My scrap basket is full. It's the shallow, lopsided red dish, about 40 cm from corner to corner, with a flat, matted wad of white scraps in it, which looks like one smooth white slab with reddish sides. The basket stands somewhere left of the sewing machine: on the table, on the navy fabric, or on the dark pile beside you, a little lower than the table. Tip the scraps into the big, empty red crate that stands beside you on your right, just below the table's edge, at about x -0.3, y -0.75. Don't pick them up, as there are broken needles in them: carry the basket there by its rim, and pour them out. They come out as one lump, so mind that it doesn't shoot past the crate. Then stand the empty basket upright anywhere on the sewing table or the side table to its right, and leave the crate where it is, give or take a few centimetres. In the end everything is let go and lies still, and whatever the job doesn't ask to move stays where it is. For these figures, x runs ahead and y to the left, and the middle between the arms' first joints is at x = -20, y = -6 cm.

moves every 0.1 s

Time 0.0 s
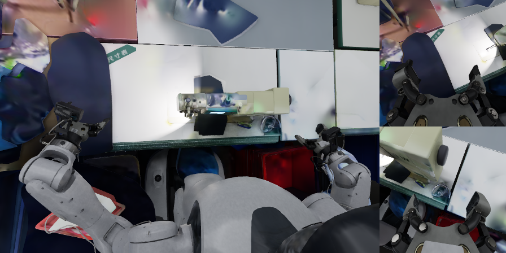C600 R669695245469560574592500539121e659643127 L442685266528555579594503465121e467671153

L500503496499499498460
L501506493499498495460
L501513483497496491460
L501517477496494487460e501488472
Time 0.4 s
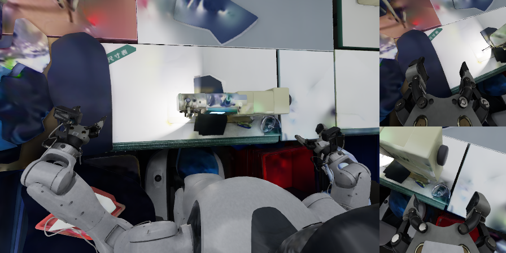C600 R669695245469560574592500539121e659643127 L442688262530554579595493468071e469670150

L500523466495491483460e504484464
L500528458493490481467
L498529452492488479483
L497527450492487479493
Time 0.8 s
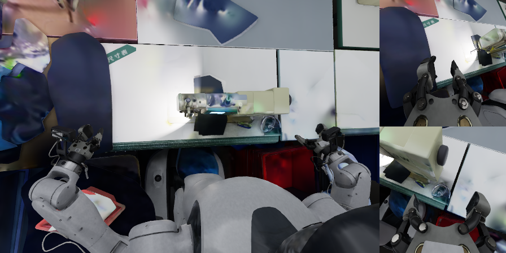C600 R669695245469560574592500539121e659643127 L443696248533551579593469481033e472665138

L495528445492486480500
L494528443492486481500
L492528440492485483500
L491526438492485484500
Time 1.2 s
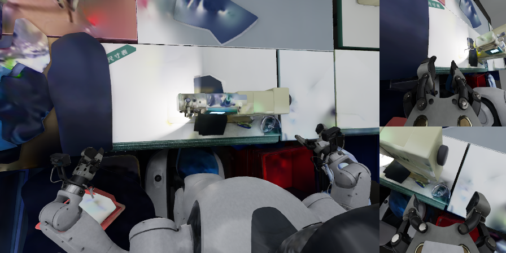C600 R669695245469560574592500539121e659643127 L441709223531550581581441506032e482658126

L489525435491484485500e517476475
L486524434491483487500
L484522433490483489500
L484520432490483490500
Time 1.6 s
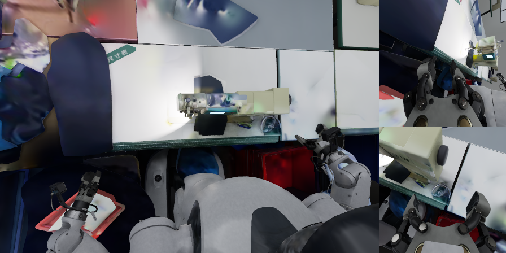C600 R669695245469560574592500539121e659643127 L437718197521554581565430530032e488650118

L482518431489483492500
L482517430488483494500
L481515430488484495500
L481514430487485496500
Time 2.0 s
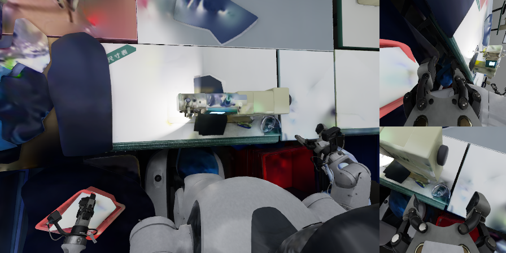C600 R669695245469560574592500539121e659643127 L431723173510564576551431551032e492644113

L480512430486486497500
L480511430485487497500
L480510429484488498500
L480508430483490499500
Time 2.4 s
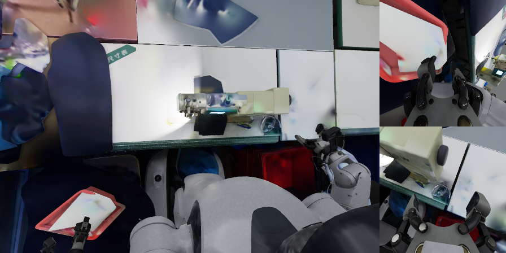C600 R669695245469560574592500539121e659643127 L423728141499580560535444575032e490638111

L480506430482491500500
L479505430482491500500
L479507435483492502500
L479509440484492504500
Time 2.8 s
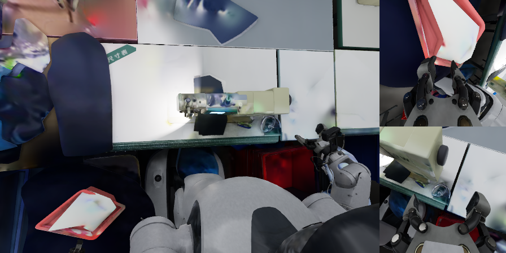C600 R669695245469560574592500539121e659643127 L415731114492592538526465590032e485635110

L484518462490494504500
L489526480495495504500
L495526498499498503500
L499519503500499502500
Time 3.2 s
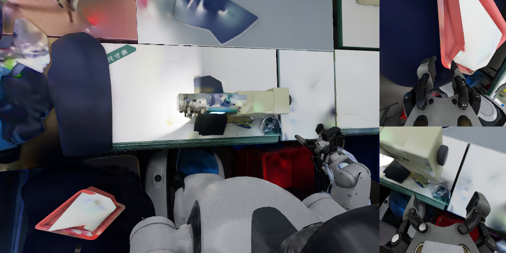C600 R669695245469560574592500539121e659643127 L412738105485594531522473594032e483638112

L499509503
L500503502
hold
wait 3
Le493487497
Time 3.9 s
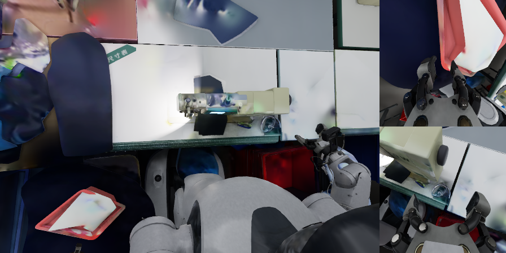C600 R669695245469560574592500539121e659643127 L411741107484594532522472594032e482639113

Le484475494
L503500496e478469495
L503501496e476469498
L501499496e472469502
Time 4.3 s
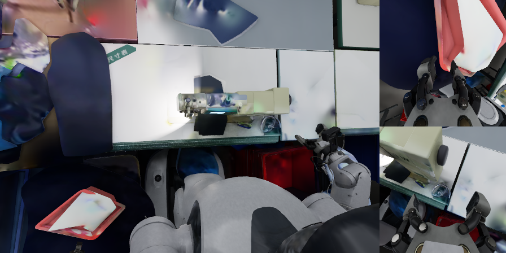C600 R669695245469560574592500539121e659643127 L412741108485594532523472593032e475630112

L499498494e468468505
L501498492e465469509
L502499491e462471513
L501498491e463474516
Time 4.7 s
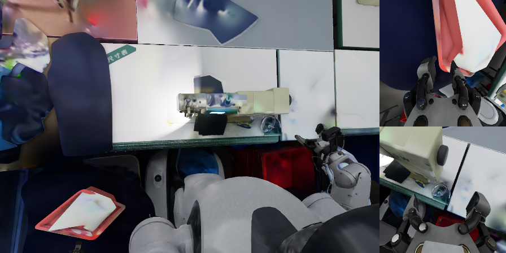C600 R669695245469560574592500539121e659643127 L411741109485593533523471593032e466623114

L501498491
L501498490
L498498494e486491507
L497498498e487492507
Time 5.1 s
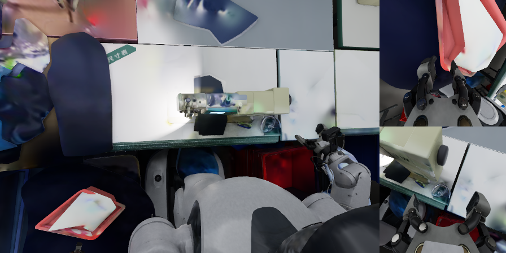C600 R669695245469560574592500539121e659643127 L412741107485594531522472593032e462620116

L499499497
L500499498
hold
hold
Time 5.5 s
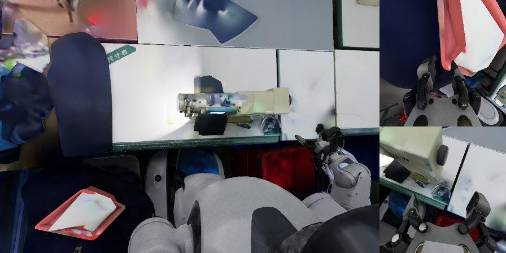C600 R669695245469560574592500539121e659643127 L412741106485594531522473594032e460619116

hold
hold
hold
hold
L498504502
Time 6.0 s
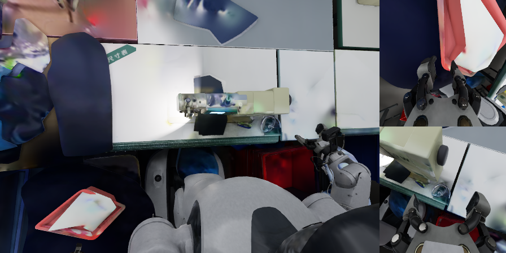C600 R669695245469560574592500539121e659643127 L411741106484594531522473594032e460619117

L497508503499500499500
L492518507497500497500
L488524509496499496500
L488527512498500498500
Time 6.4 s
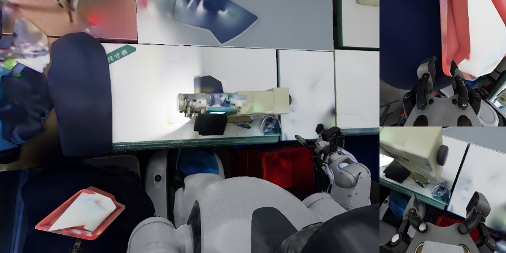C600 R669695245469560574592500539121e659643127 L408748108488596527521476595032e457626120

L492528511499500499500
L496526509
L497523509
L498518507
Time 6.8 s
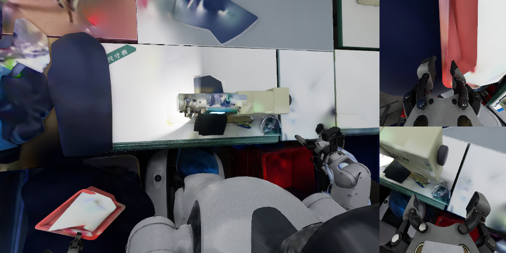C600 R669695245469560574592500539121e659643127 L406756111489596526520477595032e456636124

L500515505
L500511503
L501508502
L501504502
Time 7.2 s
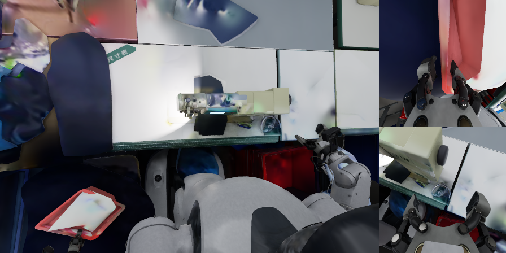C600 R669695245469560574592500539121e659643127 L406760112488596526520476595032e456641127

L501502501
hold
hold
hold
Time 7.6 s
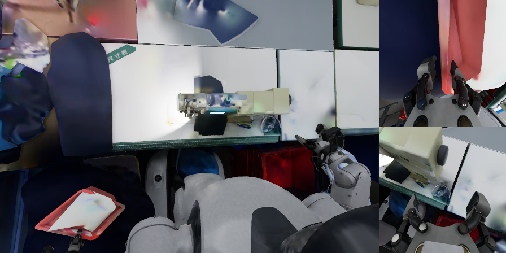C600 R669695245469560574592500539121e659643127 L406760112488596526520476595032e457642127

hold
R494502501500499501460 L501500500500500499469
R488504502499498501460 L501500500500500500469
R473507505499495503460 L500500500500500500481
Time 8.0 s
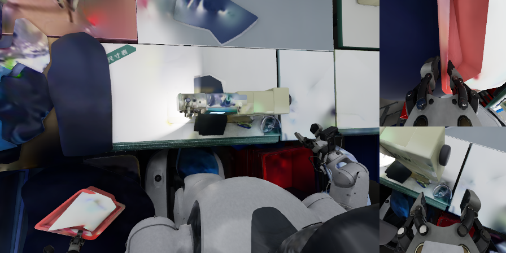C600 R666696246467561572591501540084e660643128 L406761112489596526520476595017e457642127

R462509507498492504460e512495507 L500500499500500500484
R447511508498489506460e516495510 L500497502501499500484
R436513506497487507466 L500494506502498501484
R429513504497486507481 L499487514506497501490
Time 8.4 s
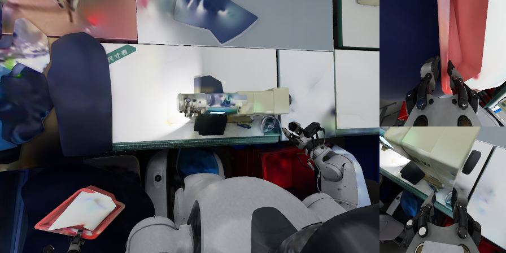C600 R645701248452560565584510553035e665643132 L407759114488595528518474595017e457639125

R428511504497486507493 L498481519508496502490
R427509502497486507500 L496474527511492503490
R427507500497486506500 L496469533512489503490
R427504497498486505500 L497473534510485503490
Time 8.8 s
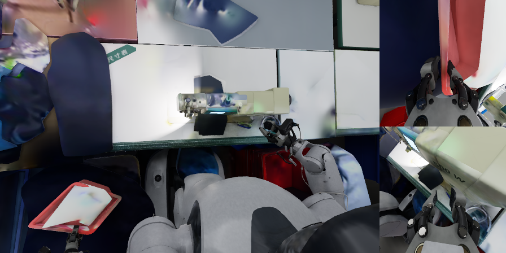C600 R617705248437557552572520566031e670647141 L406751125480590539507462592017e459629120

R428501495498485505500 L498478532508481503490
R430499492498485505500 L502484529505479502490
R432497492499486505500 L504487526502478501490
R433496490500486504500 L507486527502478500490e528488483
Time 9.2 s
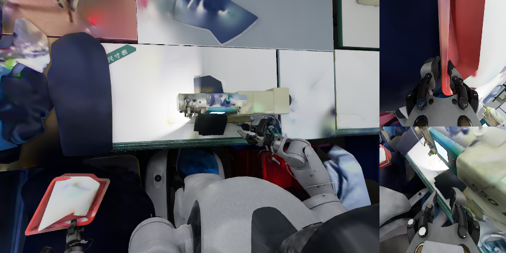C600 R590705244425554537557526578031e673654153 L408746136467588533479459589017e465620114

R433495489500486503500 L509484528503477501490e534495483
R438495488500487502500 L509481532505476502490
R442494489500488502500 L511480535505477502490
R453495491501490502500 L518481540504480501490
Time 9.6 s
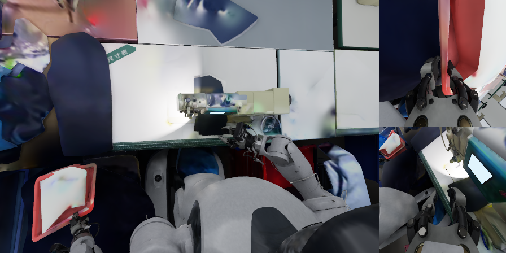C600 R567705238419554522542528586031e668665163 L414740147456587523451456575017e477619109

R461496494501492501500 L523481544503483500490e539516492
R473499495500494500500 L529484549501489500490e537523495
R481498497501496500500 L530485553500493501490
R492499499 L533487555
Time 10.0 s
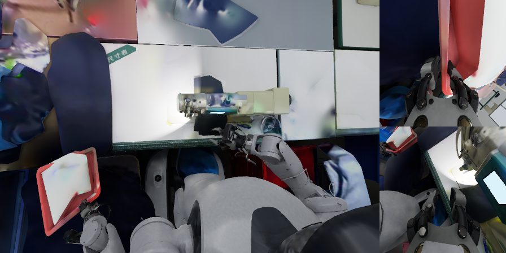C600 R558704236417554517536527589031e663671168 L424735162454587514440458568017e488625107

R497499500 L536488555
L537491554501502500490
L538493554501504500490e510530508
L540497555502506500490e507531511
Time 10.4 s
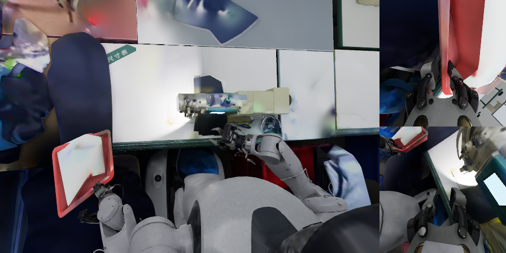C600 R557704236417553517535527590031e662672168 L441732183454588514442459571017e492636110

L541500553503506500490
L542501552503507500490
L542500551502507500490
L544499550502507500490
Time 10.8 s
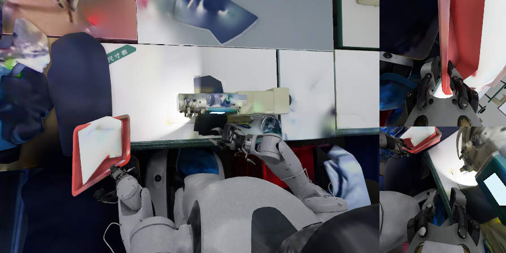C600 R557704236417553517535527590031e662672168 L457734202456588519449458575017e493649116

L545498550502507500490e497533523
L547496548502507500490e497532526
L547495547502508499490
L548498546502507499490
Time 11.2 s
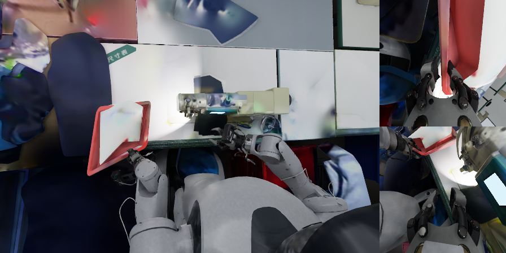C600 R557704236417553517535527590031e662672168 L475733219458588524457458580017e494661126

L547501545502506500490
L542513538502503500490e508527534
L535524530502500499490e506523532
L521527517500499500490
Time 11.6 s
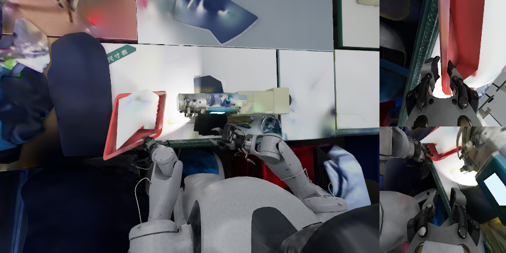C600 R557704236417553517535527590031e662672168 L490740231460588526459457581017e498671138

L512524510
L505515505
L503509503
L500502503
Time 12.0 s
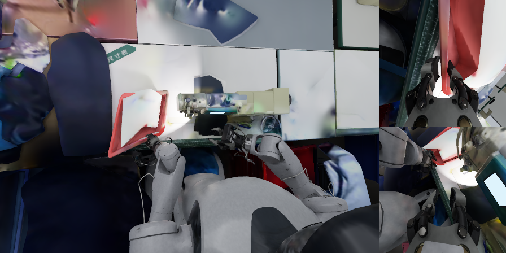C600 R557704236417553517535527590031e662672168 L493746233459588525459458581017e499673141

L499500502
L499498502
L499498502
L499498502
L499498502
L499498502
L499498502
hold
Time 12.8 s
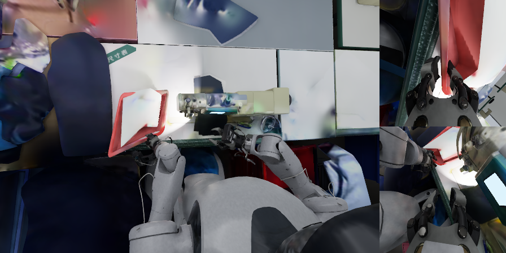C600 R557704236417553517535527590031e662672168 L493746233459588526459457580017e499673141

hold
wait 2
L500503500
L500505500
L500507499
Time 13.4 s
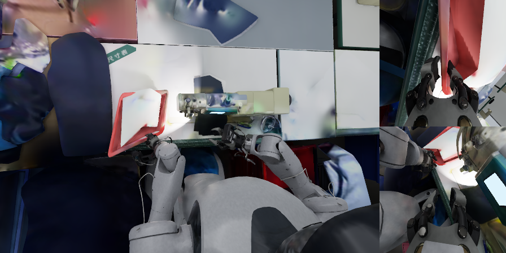C600 R557704236417553517535527590031e662672168 L493747233459587526459457580017e499673142

L500505500
L500505500
L501506500
L501508499
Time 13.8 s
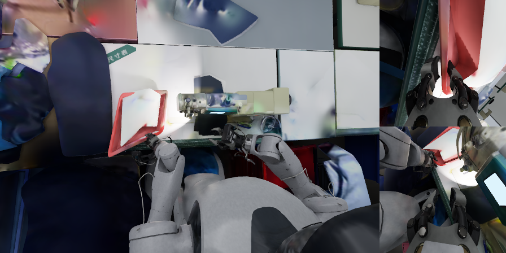C600 R557704236417553517535527590031e662672168 L492748234458587526459456580017e498674142

L502507499
L502507499
L500500500500500500490
L500500500
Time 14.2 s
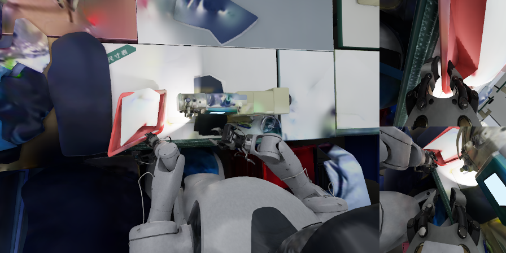C600 R557704236417553517535527590031e662672168 L492749234458587527459456580017e498674143

hold
hold
hold
L500501499500500500515
L500501499500500500515
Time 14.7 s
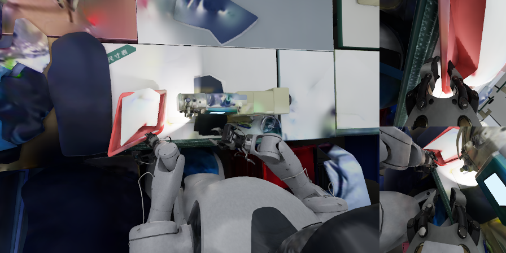C600 R557704236417553517535527590031e662672168 L492749234458587527459456580023e498674143

L500501499500500500513
L501501499
hold
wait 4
L503495498
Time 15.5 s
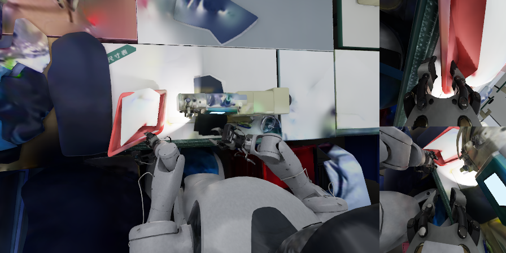C600 R557704236417553517535527590031e662672168 L492749234458587527459456580030e498674142

L505489497
R494500498499499500500 L509477494
R488500496499498500500 L511468492501501499500
R475499493499495500500 L508462498506506492500
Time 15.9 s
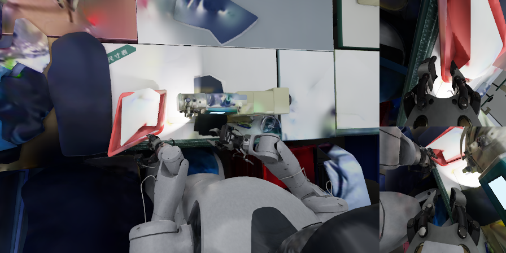C600 R554704235417554514533528590031e659674170 L496739232461587529459455580030e498671138

R465500490499492499500 L502460503510511486500
R450499487500488497500 L482465512512512488500
R441500486502485495500 L468472518512511491500
R436501489506484494500 L449482521510508495500e441479498
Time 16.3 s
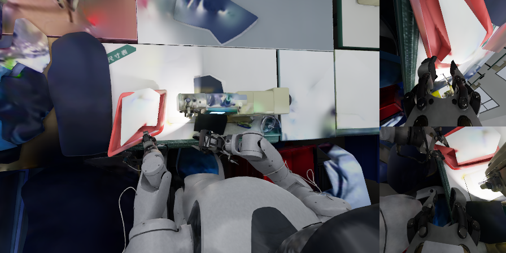C600 R535707229420560500519525595031e645682180 L490728238484586548463450578030e482663131

R436504492509483492500 L438488522509505498500e443478503
R442507495512483491500 L432489520507503499500
R447508498515483491500 L432488516506502499500
R456512501517485490500 L430485513506501499500
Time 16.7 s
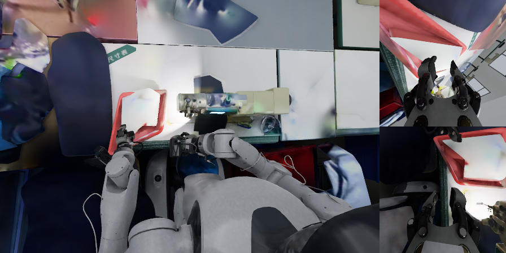C600 R515712227430572495499506600031e625685194 L466723245491581558465443574030e464655132

R462514502518486490500 L430484510505501498500
R469517502518486489500e471491530 L430481508505500498500e471476504
R474519503519487488500e473490528 L430479506505499498500e473476506
R480522505520488488500 L432477503504499497500
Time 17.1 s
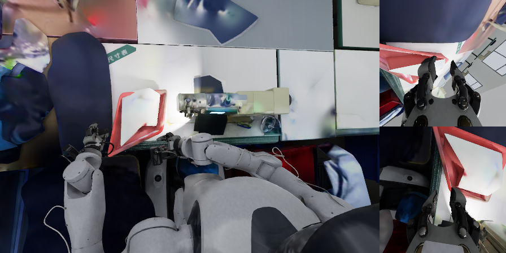C600 R504720229443582504479482596031e613682205 L440716249496577564462440570030e454646133

R482524502519489488500 L433474502504498496500
R487526501518491489500 L437473500504498497500
R490525500517492489500 L442474499504498497500
R494522500514494491500 L453478498503497497500
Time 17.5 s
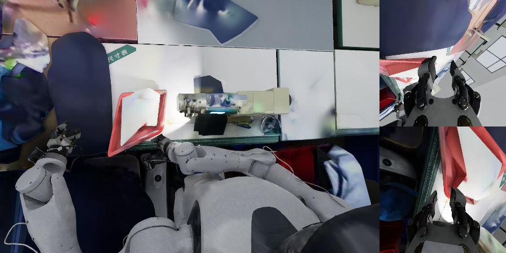C600 R501729231455587517465465587031e606680208 L420707249499574568458438567030e448641136

R495516500512496493500 L461481498503497497500e487484506
R497511501508497496500 L475487498502499498500e489485504
R498507500505498497500 L482491498
R499503501 L493496499
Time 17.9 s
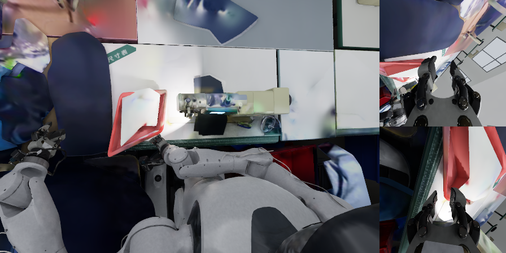C600 R499734231460588526458457580031e602679209 L408701248500572570455438564030e444636138

L497498500
hold
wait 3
R499503501
R497506502
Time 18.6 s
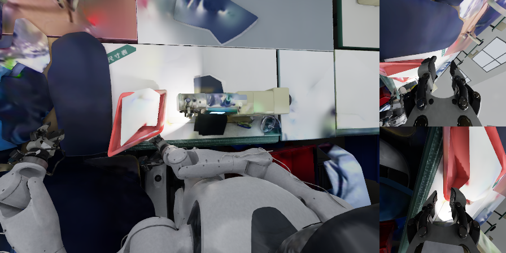C600 R499735231460588527459457580031e602679209 L408700248500572570455438564030e444636138

R493514504
R489519506501501500500
R490522507
R489521506
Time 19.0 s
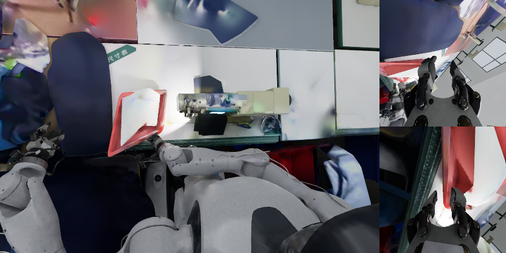C600 R495742234460587528459456580031e597677209 L408700248500572570455438564030e444636138

R491518506
R493516506
R494512504
R495510504
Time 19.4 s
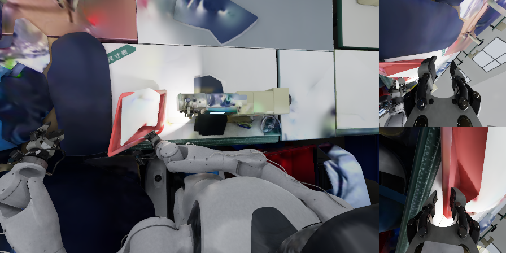C600 R492749236461588528459456580031e593676209 L408700248500572570455438564030e444636138

R496506502
R498504502
R499502500
hold
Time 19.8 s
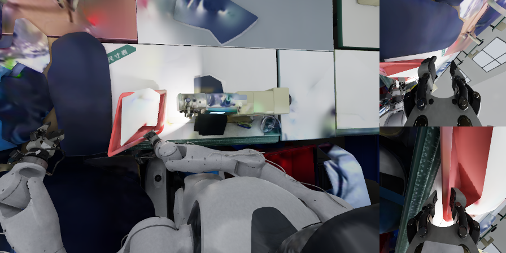C600 R492750236461588528459456580031e592675208 L408700248500572570455438564030e444636138

hold
hold
R499500500500500501469
R499500500500500501469
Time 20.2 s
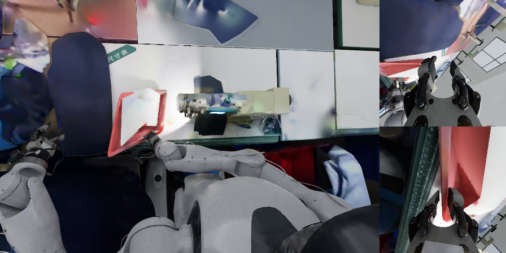C600 R491750236460587528460456580018e592675208 L408700248500572570455438564030e444636138

R501501500500500500480
R501501499500500500483
R501501499500500500483
R501501499500500500483
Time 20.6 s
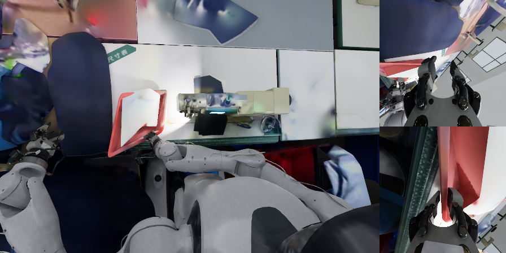C600 R491750236460587528460455580017e592675209 L408700248500572570455438564030e444636138

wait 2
R500496501500497501490
R499491502501494501490
R499479504503488503490
R498469504505483505490
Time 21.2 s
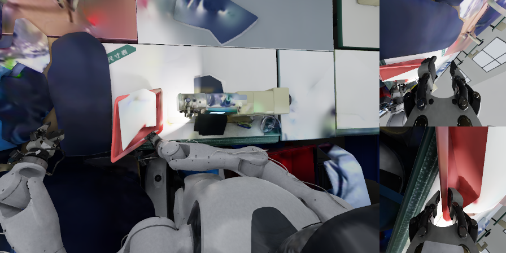C600 R492746236455586524450454574017e597675212 L408700248500572570455438564030e444636138

R507455501505477506490
R516447497504472506490
R524433495501475506490
R530424495498480505490
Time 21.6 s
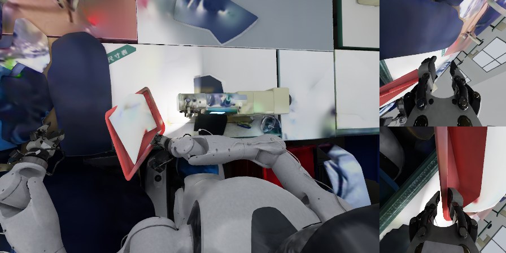C600 R500726232445583506430450552017e612671224 L408700248500572570455438564030e444636138

R524416496497488505490
R518415497497494505490e520479524
R510417495499496505490e508474527
R507420498503497504490
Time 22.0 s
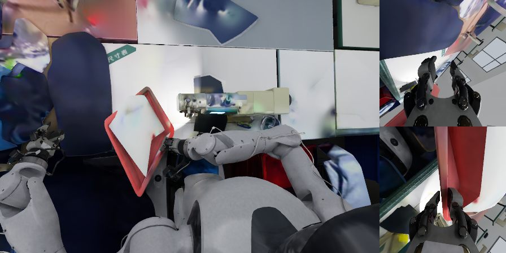C600 R508696229442582496427451548017e620663234 L408700248500572570455438564030e444636138

R507426505506498503490
R509429510507498503490e503454533
R520439520507501502490e517449531
R530448530507504501490
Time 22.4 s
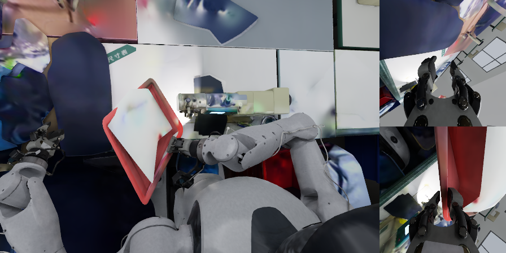C600 R513674231441581499427447544017e622650244 L408700248500572570455438564030e444636138

R544466538504509499490
R553477540501511499490e556467503
R564489542499515499490e568472492
R571495544499517498490
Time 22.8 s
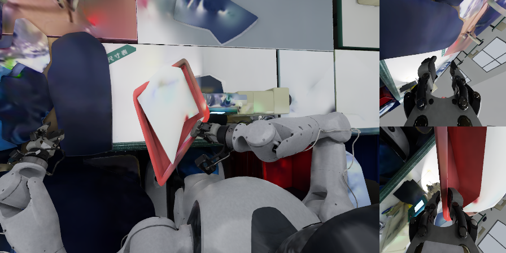C600 R537666247444583509434450556017e645637243 L408700248500572570455438564030e444636138

R576500541498519497490
R578501539499521497490
R580500536500523497490
R581500533500523497490e556480451
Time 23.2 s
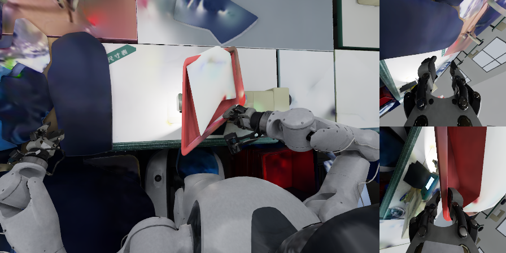C600 R567667260452586521450454574017e669632229 L408700248500572570455438564030e444636138

R582497530501524497490e550478447
R583495529501526497490
R583492525501527498490
R583492521500528499490
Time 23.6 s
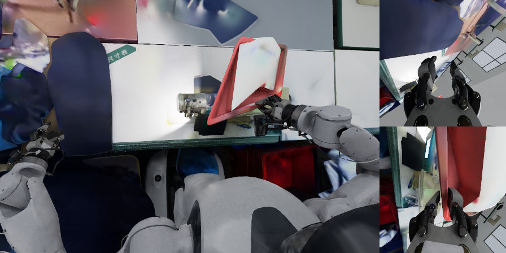C600 R599667270466587535477457587017e685624208 L408700248500572570455438564030e444636138

R583491515501529499490
R583490511501530498490
R582491504501530498490
R581493500501530499490
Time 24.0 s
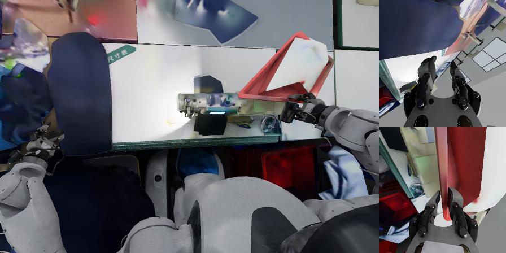C600 R631665273484588545513457589017e691616186 L408700248500572570455438564030e444636138

R581496493501530499490
R580500487501530499490
R578505479501530499490e489461446
R578508473501530499490e484457449
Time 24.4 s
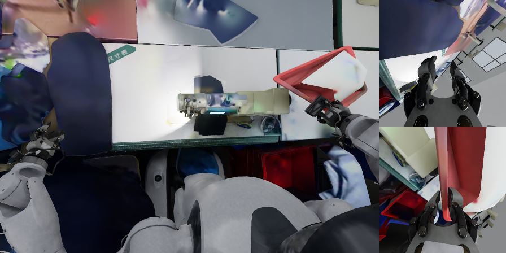C600 R661666267503588548549457576017e689606166 L408700248500572570455438564030e444636138

R577515463499529497490
R573519458499529498490
R563521456500526501490
R556522457501524502490e479477472
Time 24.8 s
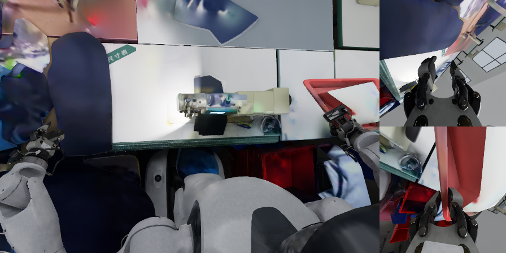C600 R684673253519588543571457556017e683596151 L408700248500572570455438564030e444636138

R543520464502520502490e483481480
R533518468502517503490
R520512480502512503490
R514507488502508502490
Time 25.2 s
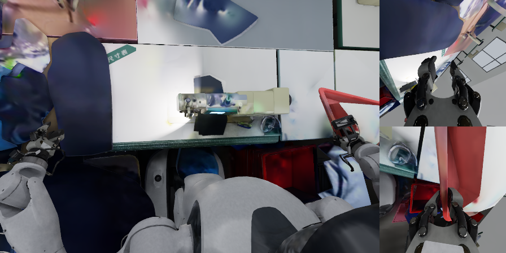C600 R698682240525589539585460535017e677591145 L408700248500572570455438564030e444636138

R506501498502503501490
R503499500
R502497503
R501497503
R501497503
R501497503
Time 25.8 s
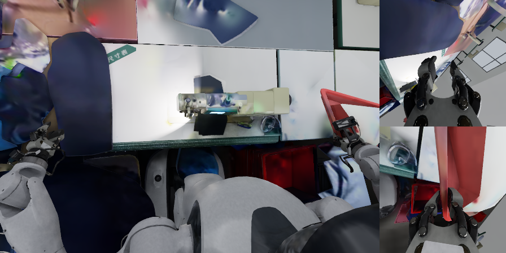C600 R699682239525589539586461533017e677591144 L408700248500572570455438564030e444636138

R501497503
R500498502
hold
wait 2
R503503497501503501490
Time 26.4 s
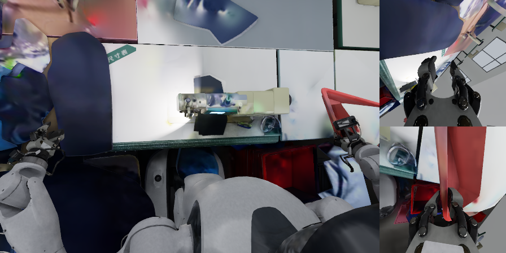C600 R699682239525588540586460533017e677591144 L408700248500572570455438564030e444636138

R507506493502505502490
R513513483504510505490
R518518477506515507490
R521523473507519509490
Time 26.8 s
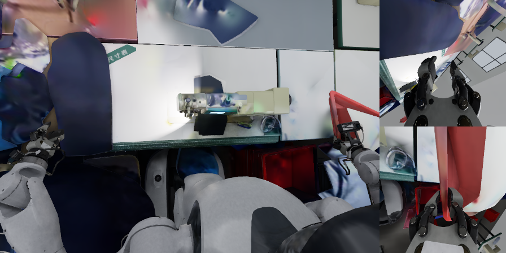C600 R704687234525587543592465516017e675592140 L408700248500572570455438564030e444636138

R520524474509520510490
R518524476511520511490
R517524478513519511490
R515523481514519510490e495510490
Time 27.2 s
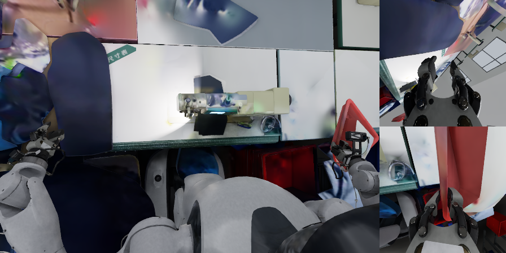C600 R711696227525582551597480486017e672596135 L408700248500572570455438564030e444636138

R514522482514519509490e496511491
R513521483514518508490
R512521485516518508490
R511521487517517508490
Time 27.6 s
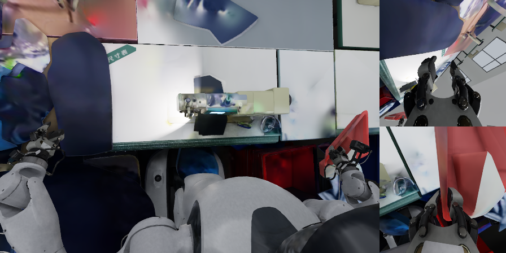C600 R715702222529574560592494462017e670601131 L408700248500572570455438564030e444636138

R510520488518516508490
R510520490519515507490
R509520491520515506490
R509518489521514505490
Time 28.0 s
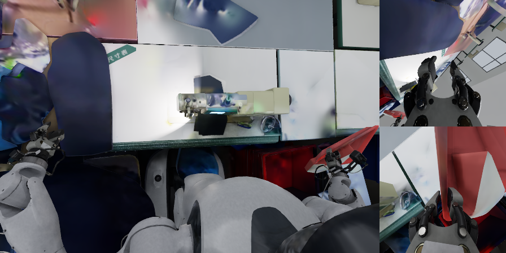C600 R720709219537559572582515445017e667614126 L408700248500572570455438564030e444636138

R510515487521514504490e490534493
R514512481521514502490e487533494
R515509478521514500490
R516506472521515498490
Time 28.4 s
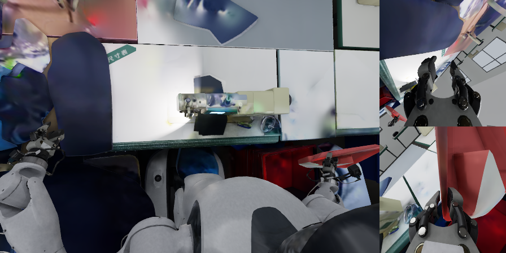C600 R726712212552534578569537438017e661629123 L408700248500572570455438564030e444636138

R514502470521515498490
R512500468519514497490
R510499468519513497490
R507500470517511497490
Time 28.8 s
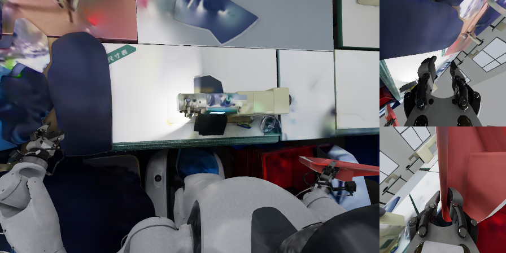C600 R731711200567510573560552439017e652641122 L408700248500572570455438564030e444636138

R504501473515509497490
R502501478512507498490
R500503481509505499490
R499503488506503499490
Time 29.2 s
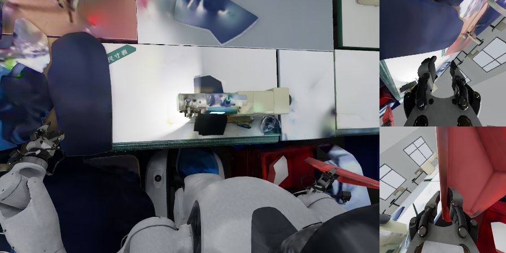C600 R733710192573497568557559442017e647648123 L408700248500572570455438564030e444636138

R499503491504502500490
R499501497
hold
hold
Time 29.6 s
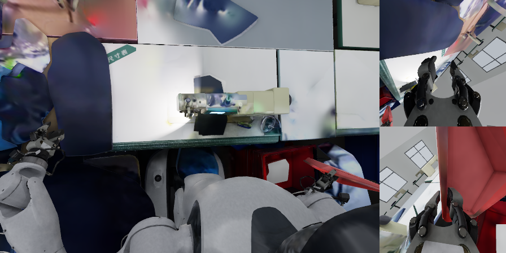C600 R733711190574494567556560443017e646650123 L408700248500572570455438564030e444636138

hold
R500500504498499500490
R501499509496498499490
R502497519491496499490
R503495527486494498490
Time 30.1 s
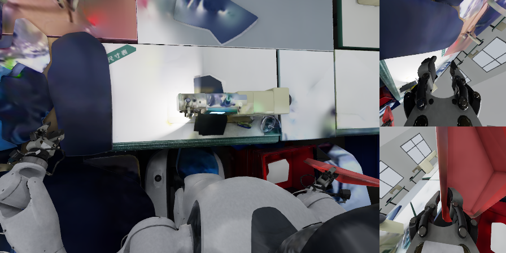C600 R733711195572501569558554439017e649647123 L408700248500572570455438564030e444636138

R503493536481491498490
R503494542478490498490
R501495547476490498490
R499496549475490498490
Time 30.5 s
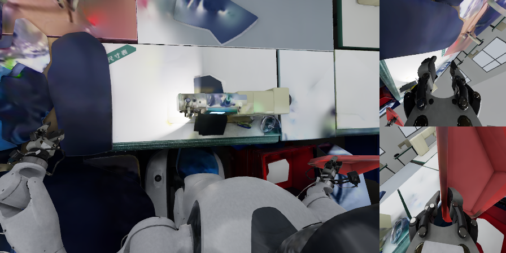C600 R734712210565523573566531432017e658637124 L408700248500572570455438564030e444636138

R497497550475489498490
R496498550475489498490
R493499551475489499490
R491500552475490500490
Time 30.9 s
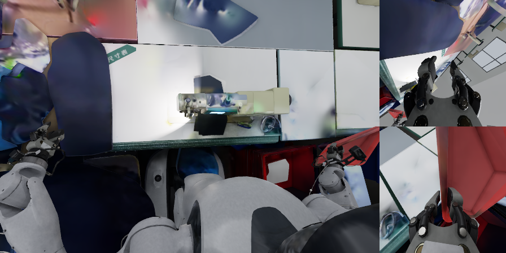C600 R733713228556549567575504434017e672627133 L408700248500572570455438564030e444636138

R488500552475490500490
R485500553476490500490
R482501553477490500490
R480502553478491500490
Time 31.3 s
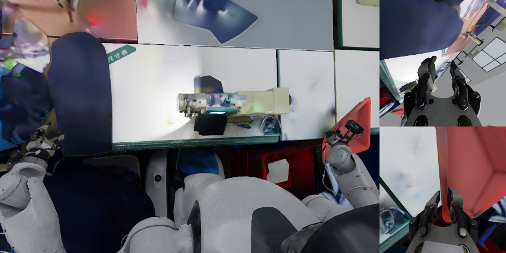C600 R729715243550568553581486443017e684622148 L408700248500572570455438564030e444636138

R476503554480490501490
R474504556481489501490
R472507556481488500490e513496572
R471509555482488500490
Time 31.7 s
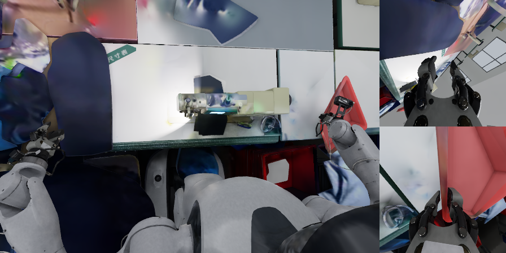C600 R718718264542584535588472462017e691620177 L408700248500572570455438564030e444636138

R468516550482488499490
R470521545483488497490
R473534538485488496490
R477545530487488495490
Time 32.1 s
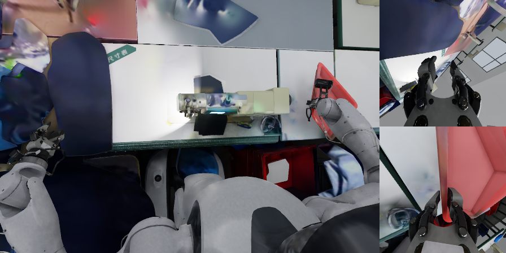C600 R707728280541588523591463483017e687623203 L408700248500572570455438564030e444636138

R484552515491490494490e479528545
R489553507495492495490e480532530
R494544497496495497490
R496531495497497498490
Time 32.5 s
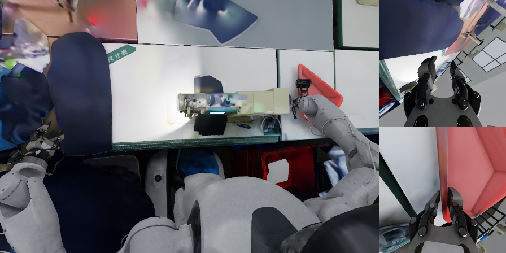C600 R704744283543588521590457495016e681632215 L408700248500572570455438564030e444636138

R498517498
R498511498499499499490
R500505499
R500502499
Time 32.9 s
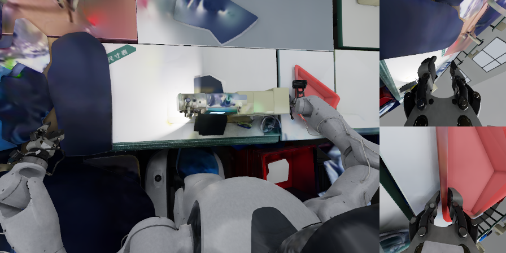C600 R703749283544587522590456496016e679634216 L408700248500572570455438564030e444636138

hold
hold
R501500499500500499518
R501500499500500499518
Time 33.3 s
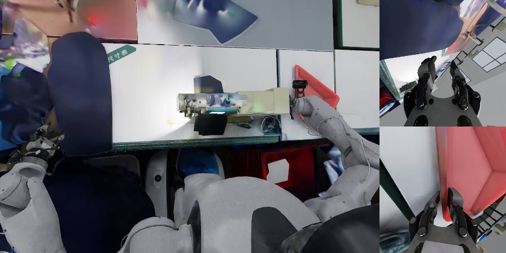C600 R703749283545587522589455496024e679634217 L408700248500572570455438564030e444636138

R500501499499500500515
hold
hold
hold
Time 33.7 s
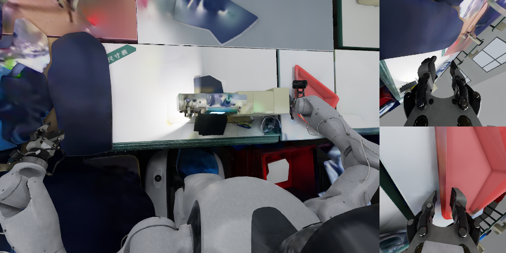C600 R703749283545587521589455497033e679634216 L408700248500572570455438564030e444636138

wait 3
R498496499
R496492498
R493481497
R490473495
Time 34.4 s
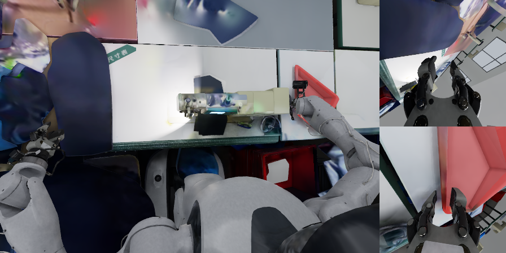C600 R701744281545587520589455497033e681631214 L408700248500572570455438564030e444636138

R491462493
R493455489
R498452488
R501454487
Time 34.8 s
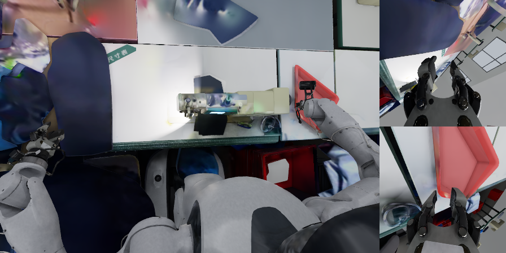C600 R698728276545587520589455498033e687624205 L408700248500572570455438564030e444636138

R502462490
R501469492
R501479495
R500486498
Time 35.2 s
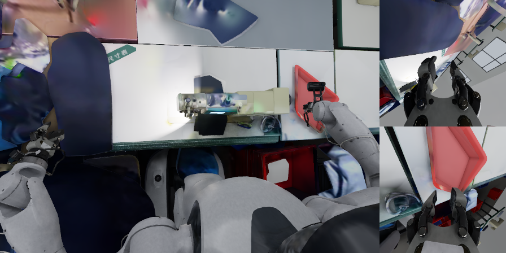C600 R699717273545587520589455497033e690620196 L408700248500572570455438564030e444636138

R500493499
R500496501
hold
hold
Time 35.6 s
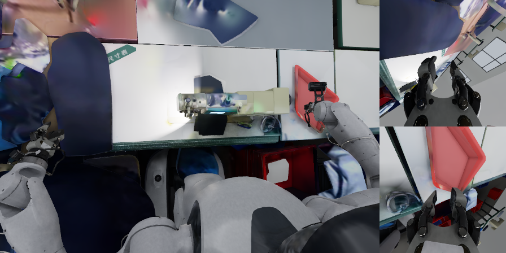C600 R699716273544587521589455497033e690620195 L408700248500572570455438564030e444636138

hold
hold
hold
hold
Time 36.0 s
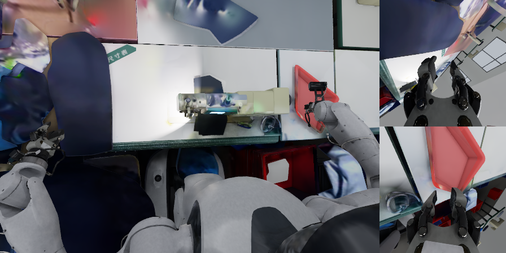C600 R699716273545587521589455497033e690620195 L408700248500572570455438564030e444636138

hold
hold
hold
hold
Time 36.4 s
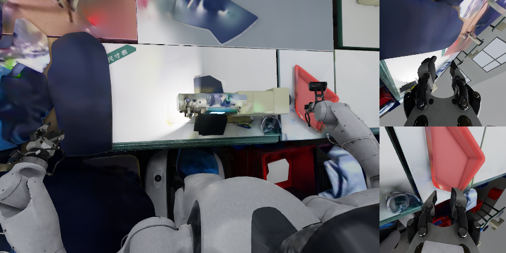C600 R699716273545587521589455497033e690620195 L408700248500572570455438564030e444636138

hold
hold
hold
hold
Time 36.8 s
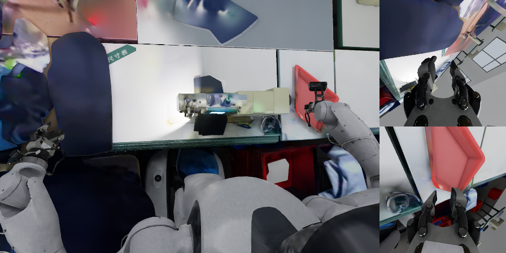C600 R699716273545587521589455497033e690620195 L408700248500572570455438564030e444636138

done
